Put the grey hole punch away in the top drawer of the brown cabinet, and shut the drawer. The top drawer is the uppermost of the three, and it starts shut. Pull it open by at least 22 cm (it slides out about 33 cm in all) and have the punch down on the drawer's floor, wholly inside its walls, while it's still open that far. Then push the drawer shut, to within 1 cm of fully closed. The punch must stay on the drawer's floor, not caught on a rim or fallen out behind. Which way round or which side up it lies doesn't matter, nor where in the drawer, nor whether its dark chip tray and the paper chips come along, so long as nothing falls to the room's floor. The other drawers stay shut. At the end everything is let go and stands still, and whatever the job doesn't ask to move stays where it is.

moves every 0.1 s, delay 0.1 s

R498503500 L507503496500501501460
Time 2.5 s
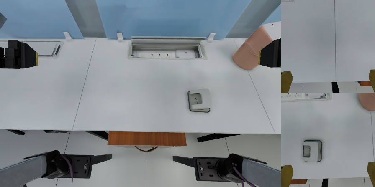C564 R591564306501587549600499499094 L414566307501590545600499499094

R496507500499500500500 L514506493500502502460
R493511500498500500500 L525510487501504503460
R491511501498500500500 L533509483503505504473
R490512502498501500500 L540511478505506507483
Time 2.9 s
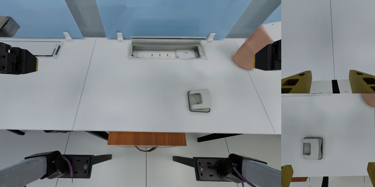C564 R590567305500589546600499500094 L418569305502591542600500496045

R489514502498502500500 L544513476506507508500
R488518501496503500500 L549518473507508510500
R487520501495503499500 L550521473507508512500
R486522501493504499500 L551523473508509514500
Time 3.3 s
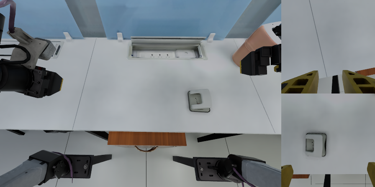C564 R585574305499592539600500502094 L439577294503590544596509475029

R485526502491504500500 L549523474509508514500
R485532503488504500500 L547524474511508515500
R484537503486505500500 L546524474512509515500
R484539502485505500500 L546527474512510516500
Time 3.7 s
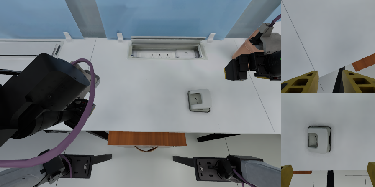C564 R580583304499596529600500501094 L460586282500588547585525454029

R484539501485505500500 L546528473512511516500
R486537500486504500500 L546529471512513515500
R486536500487504500500 L545530469512515515500
R488534499489504500500 L543531467512516514500
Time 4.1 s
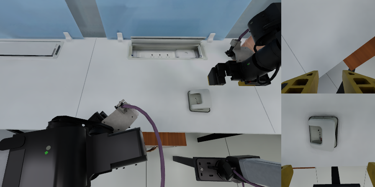C564 R574596304499599512600501499094 L478598270495584554567543439029

R489532499491503500500 L541533465511517514500
R491529499493503500500 L539534462510518514500
R492527500494502500500 L538534459510518513500
R493524501496502500500 L532537456509518511500
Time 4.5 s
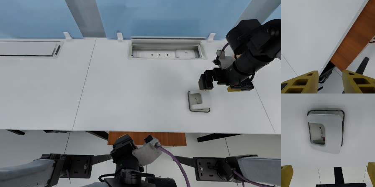C564 R571606304500600502600500498094 L492612256492579560542558430029

R494522500497502500500 L526541455509518511500
R495519500 L521548460508517511500
R496517500 L521553464508516510500
R497514500 L519558475507514509500
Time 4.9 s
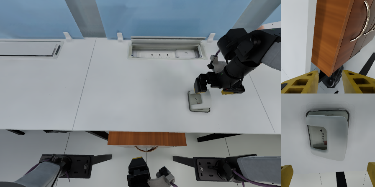C564 R570612304500600500600500496094 L500629240494575566518566427029

R497511500 L518561483506514508500
R498507499 L516557494505511505500
R498505499 L515553500505509503500
R498504497 L514544504504507501500
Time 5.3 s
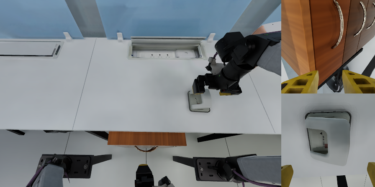C564 R570615304500600500600500496094 L503651234495573568503569427029

R498503497 L512537507504505500500
R498503496 L510526509504503500500
R498503496 L508519510504502500500
R499503496 L505509510504502500500
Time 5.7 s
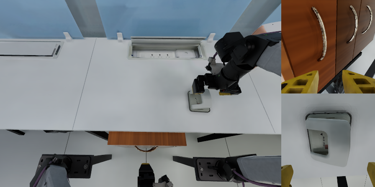C564 R570615305500600501600500496094 L505663234497573569500569427029

R500502497 L503502509504502501500
R500501498 L500499507505502502500
L497498508505501503500
L496497508505501503500
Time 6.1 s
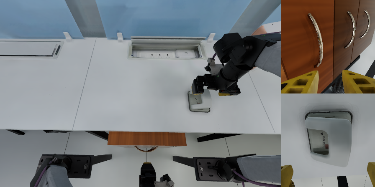C564 R569616304500600500600500496094 L508666235500574568501568426029

L496497508505501503500
L496498507505501503500
L495499506504500503500
L495499504502500503500
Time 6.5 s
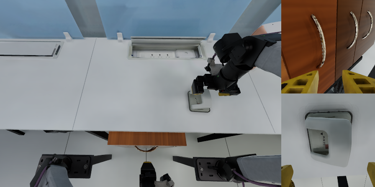C564 R569616304500600499600500495094 L508665236500572570500570428029

L497498502
L499498501
hold
hold
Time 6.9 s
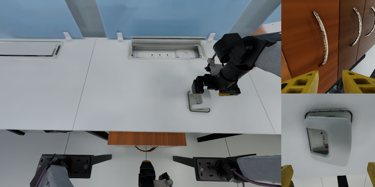C564 R569616304501600499600499495094 L506665237498570571499571430029

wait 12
R499505501 L501502503
R499511502 L502505506
R499519502 L503509511
R499524504 L505512514
R498528506 L506516517
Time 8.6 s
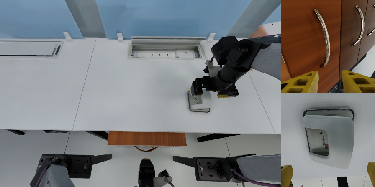C564 R569619303501600497600499496094 L506666239497571571498571429029

R497529509503501501500 L506519519
R497529509504501501500 L505522519
R497527509504501501500 L503524518
R498523508504501501500 L502525516502502500500
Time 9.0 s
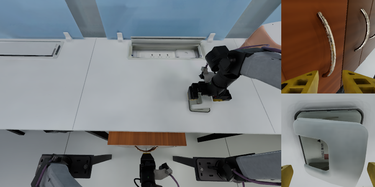C564 R569628303501600495600499496094 L507669245497572569500569428029

R498520508504501501500 L501524514502502501500
R499516507504501501500 L501521511502502500500
R499514506504501501500 L500518509502502500500
R499509506504501500500 L499514506502502500500
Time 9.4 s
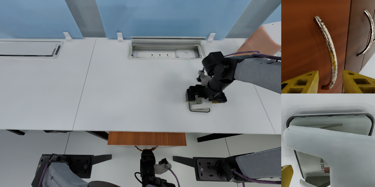C564 R569634303501600496600499496094 L508674249498572569500569428029

R499505505503501500500 L498512503502502501500
R499502505 L498511502
R499502504 L497510502
R499502503 L497510502
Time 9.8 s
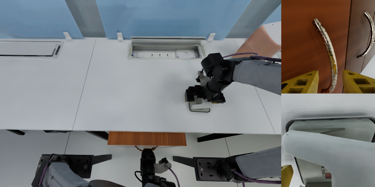C564 R569636304501600498600499496094 L508674250499572569500569428029

R500502503 L497510502
R500501502 L497509502
L500505501
L502501500
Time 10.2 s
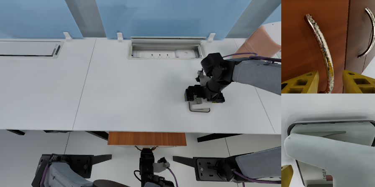C564 R568636304501600499600499495094 L507677250498571570498570429029

L502499500
hold
hold
hold
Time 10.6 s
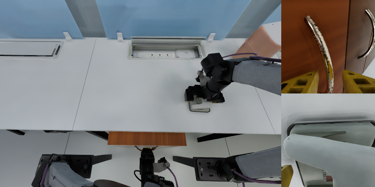C564 R568636304501600499600499495094 L507677250499571571498571429029

R500500500500500500469 L500500499500500500471
R500500500500500500469 L500500499500500500471
R500500500500500501482 L500500499500500500490
R500500500500500501482 L500500499500500500492
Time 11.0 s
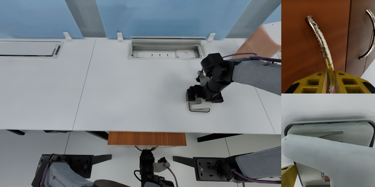C564 R569636304501600499600499495083 L507677251499570571498571430009

R500500500500500501482 L500500499500500500492
L500500500500499500492
R499496500 L500500492
R499492500 L500500485
R498485499 L500500472
R498478499 L499500458
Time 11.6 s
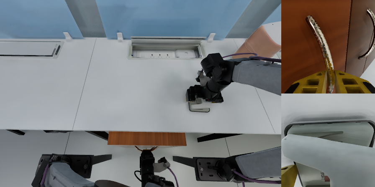C564 R569636304501600499600499495083 L507677250497570572499572430009

R496470498500497500490 L499500442
R494462500501495500490 L499500431
R486457498503492500490 L499500423497501499492
R480457494504489501490 L499499419497501499492
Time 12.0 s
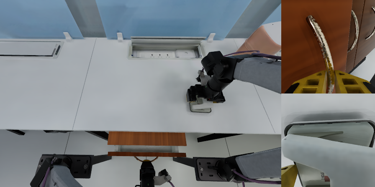C564 R568632303501600496600499496083 L507677236497568573499573432009

R475464488503487501490 L499499417496501499492
R473470485502487500490 L499499417497501499492
R474476487502489500490 L500499422497501499492
R475479489503491500490 L500499426497501499492
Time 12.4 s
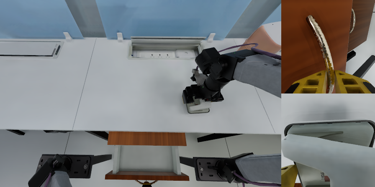C564 R560625299501600496600499510083 L507677212497568573499573432009

R480480493504494501490 L501499438497501499492
R483481495504496501490 L501500447497501499492
R487482497504498501490 L501500460497501499492
R490483498504499501490 L502500469497501499492
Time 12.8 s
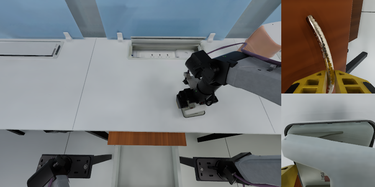C564 R553624295502600496598499518083 L507677194497568574499574432009

R493483501504500501490 L502500480497501499492
R496483502504500501490 L502501487497501499492
R498484503504501501490 L503501491497501499492
R498484504504500501490 L503501491497501499492
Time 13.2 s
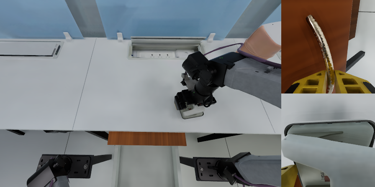C564 R552624294502600495598499519083 L507677190497568574499574432009

R498484504504500501490 L503501491497501499492
R498484504504500501490 L503501491497501499492
R498486504504500501490 L503501492497501499492
R499491503503500501490 L503501492497501499492
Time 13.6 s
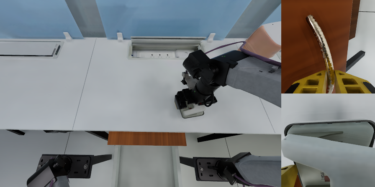C564 R551621294501600497598499519083 L507677190496568574499574432009

R500497501 L503501491497501499492
L503501492497501499492
L503501492497501499492
L503501493497501499492
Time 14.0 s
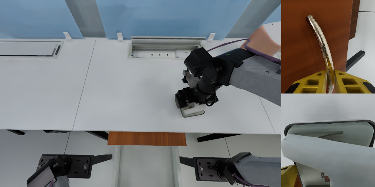C564 R551620294501600499598500519083 L507676190496568574499574432009

L503501493497501499492
R493501497500498500490 L503501493497501499492
R486501492500497500490 L503501493497501499492
R475501486500493500490 L503501493497501499492
R469501481500492500490 L503501493497501499492
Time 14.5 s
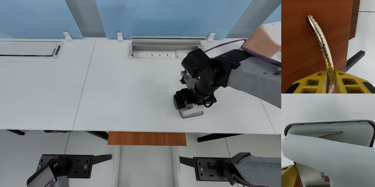C564 R548620293501600499598500522083 L507676190496568574499574432009

R464501474500488500490 L503501493497501499492
R460501470500485500490 L503501493497501499492
R457502461500480500490 L503501493497501499492
R455503455500476500490 L503501493497501499492
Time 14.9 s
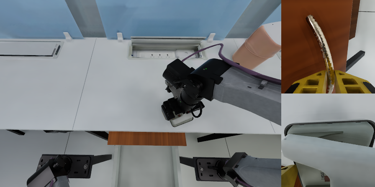C564 R535620284501600499592500539083 L507677190496568574499574432009

R458504447500473500490 L503501493497501499492
R462505444500471500490 L503501493497501499492
R471506439500470500490 L503501493497501499492
R477507436500469500490 L503501493497501499492
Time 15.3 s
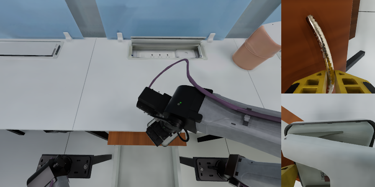C564 R521620266501600499574500567083 L507677190496568574499574432009

R486512432500469500490 L503501493497501499492
R491517430500469500490 L503501493497501499492
R494533435500472500490 L503501493497501499492
R494546442500475500490 L503501493497501499492
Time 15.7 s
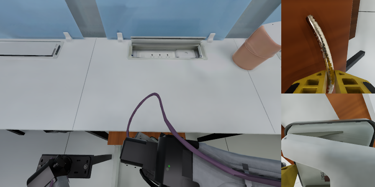C564 R516623242502600500545499589083 L507677190496568574499574432009

R493564458500483501490 L503501493497501499492
R492578470500490501490 L503501493497501499492
R492585484500497502490 L503501493497501499492
R490584491499500504490 L503501493497501499492
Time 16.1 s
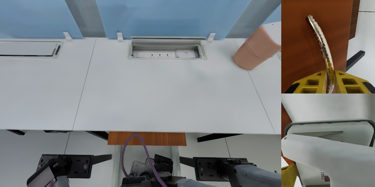C564 R517641228505600501525498597083 L507677190496568574499574432009

R488578496499501506490 L503501493497501499492
R488573497499501507490 L503501493497501499492
R490564498499500506490 L503501493497501499492
R492558498499500506490 L503501493497501499492
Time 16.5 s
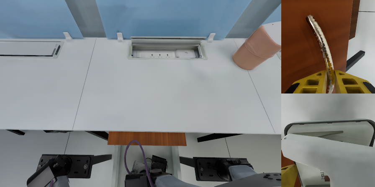C564 R516665227506600501526498597083 L507677190496568574499574432009

R495548499500500505490 L503501493497501499492
R498542499500500504490 L503501493497501499492
R501532499 L503501493497501499492
R503526500 L503501493497501499492
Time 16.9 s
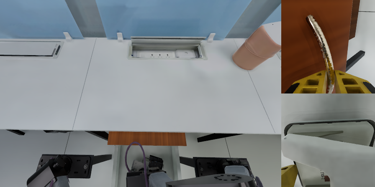C564 R514679226502600500526499597083 L507677190496568574499574432009

R503517500 L503501493497501499492
R504511500 L503501493497501499492
R505508500 L503501493497501499492
R507508501 L503501493497501499492
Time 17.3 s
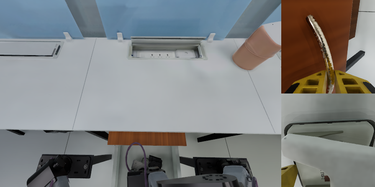C564 R513682226500600500526500597083 L507677190496568574499574432009

R508508501 L503501493497501499492
R509508501 L503501493497501499492
R509507501 L503501493497501499492
R508505501 L503501493497501499492
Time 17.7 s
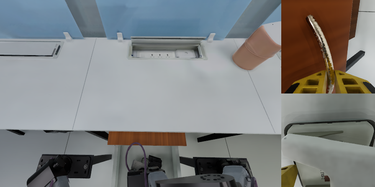C564 R513683226500600500526500597083 L507677190496568574499574432009

R507503501 L503501493497501499492
R507502500 L503501493497501499492
R507502500 L503501493497501499492
R507502501 L503501493497501499492
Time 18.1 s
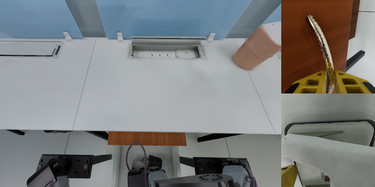C564 R514683226500600500526500597083 L507677190496568574499574432009

R507502501500500498514 L503501493497501499492
R507502501500500498512 L503501493497501499492
R506502501500500498510 L503501493497501499492
L503501493497501499492
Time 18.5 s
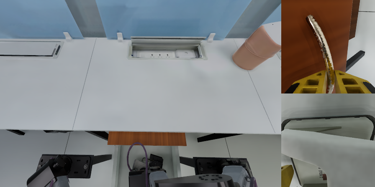C564 R515684226500600500526500597093 L507677190496568574499574432009

L503501493497501499492
R498499500 L503501493497501499492
R498491500 L503501493497501499492
R498483500 L503501493497501499492
R497468500 L503501493497501499492
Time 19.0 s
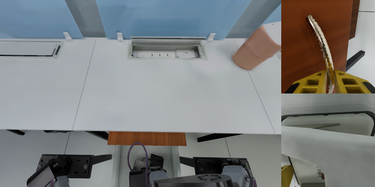C564 R516684226502600500526499597093 L507677190496568574499574432009

R494454500 L503501493497501499492
R495439500 L503501493497501499492
R501432500 L503501493497501499492
R508427503 L503501493497501499492
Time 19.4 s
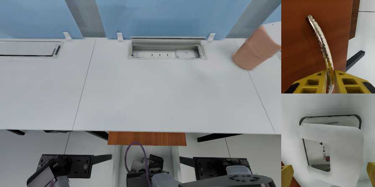C564 R513671226498600500526500597093 L507677190496568574499574432009

R512425505500500496500 L503501493497501499492
R517426513500501496500 L503501500497501499492
R522427521500502496500 L503501507497501499492
R533437534501504495500 L503501518497501499492
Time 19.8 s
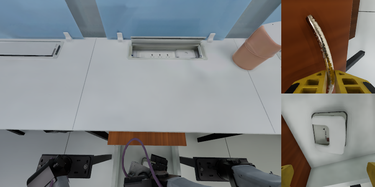C564 R514648228497600500527501596093 L507677190497568573499573432009

R540445542500505495500 L503501528
R547459549500505495500 L502501541
R549468553500505496500 L502500553
R548479551500503496500 L502500563
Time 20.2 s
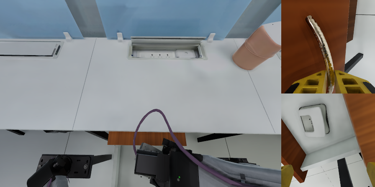C564 R523632243498600500538500593093 L507677194500571570499570429009

R548486547499500496500 L502500569
R540491538499497497500 L502500575
R533492532500496499500 L502499580
R524493522500494500500 L502499581
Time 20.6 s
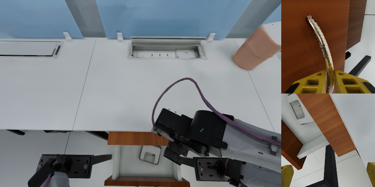C564 R536628259501600499547500588093 L507677212500571570499570429009

R518493516501494500500 L502498579
R511494508501494500500 L502498572
R505495504501495501500 L502498565
R502495501501497501500 L502497556
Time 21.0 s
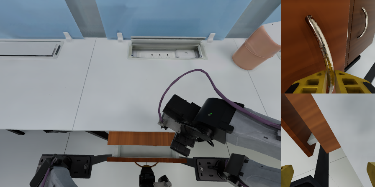C564 R541627264502600498544501590093 L507677235498571571499571429009

R501495501 L502497549
R501495501 L502496541
R501495501 L501496535
R501495501 L501496528
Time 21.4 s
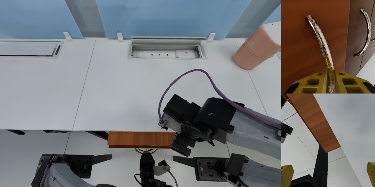C564 R541627264502600498542501591093 L507677248497571571499571429009

R500496501 L501496523
R500498501 L501495518
L500495518
R499499502 L500495518
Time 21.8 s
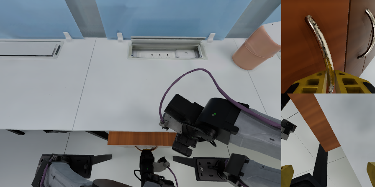C564 R541626264501600499542501591093 L507677251498572570499570428009

L500495518
L500495518
L500495518
L500495518
L500495518
L500495518
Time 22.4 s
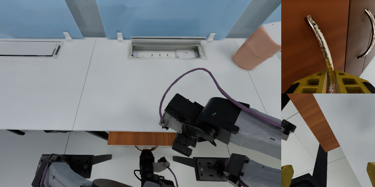C564 R541626265501600499542500591093 L507677251498572570499570428009

L500495518
L500496511502500500520
L500497505502500500520
L499498503502499500516
L495498500
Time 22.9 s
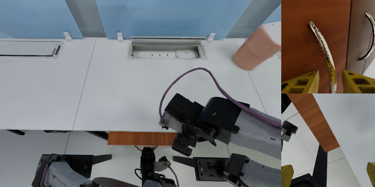C564 R541626265501600499542500591093 L509677251500572569499569428028

L492493496502499502500
L489488491503499503500
L488478483503498503500
L489470477502498502500
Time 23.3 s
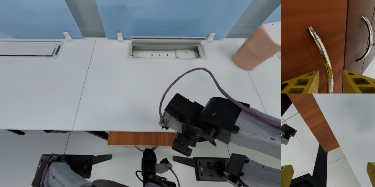C564 R541626265501600499542500591093 L510676250501572569499569428028

L489463476502497501500
L490459476501496500500
L490464482501495501500
L488471487501495502500
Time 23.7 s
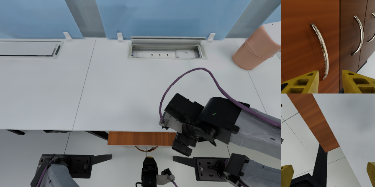C564 R541626265501600499542500591093 L511668240503571571497571429028

L485481495501495503500
L485486500500495503500
L487488502500496502500
L490489502500496501500
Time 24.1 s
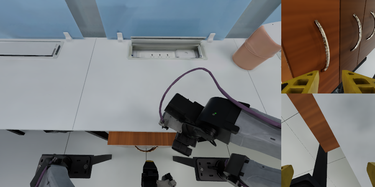C564 R541626265501600499542500591093 L510665237501570571497571430028

L491489502500496501500
L491489502499497501500
L493491502
L494495502
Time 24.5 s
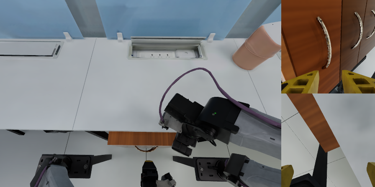C564 R541626265501600499542500591093 L509663237500570571498571430028

L494500502
L495502502
L497502502
L499502502
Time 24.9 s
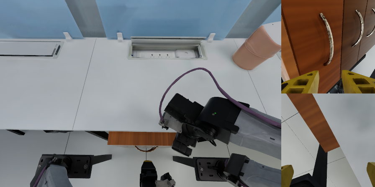C564 R541626265501600499542500591093 L508662237498571571499571429028

hold
hold
hold
hold
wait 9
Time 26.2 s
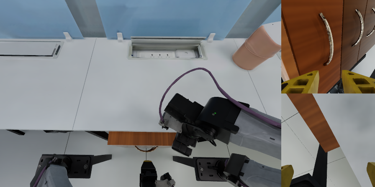C564 R541626265501600499542500591093 L508662237499571571498571429028

hold
hold
hold
hold
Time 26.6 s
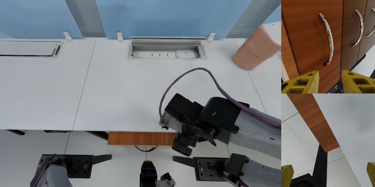C564 R541626265501600499542500591093 L508662237499571571498571429028

hold
hold
hold
hold
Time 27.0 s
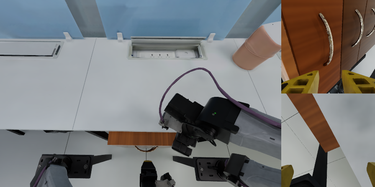C564 R541626265501600499542500591093 L508662237499571571498571429028

done
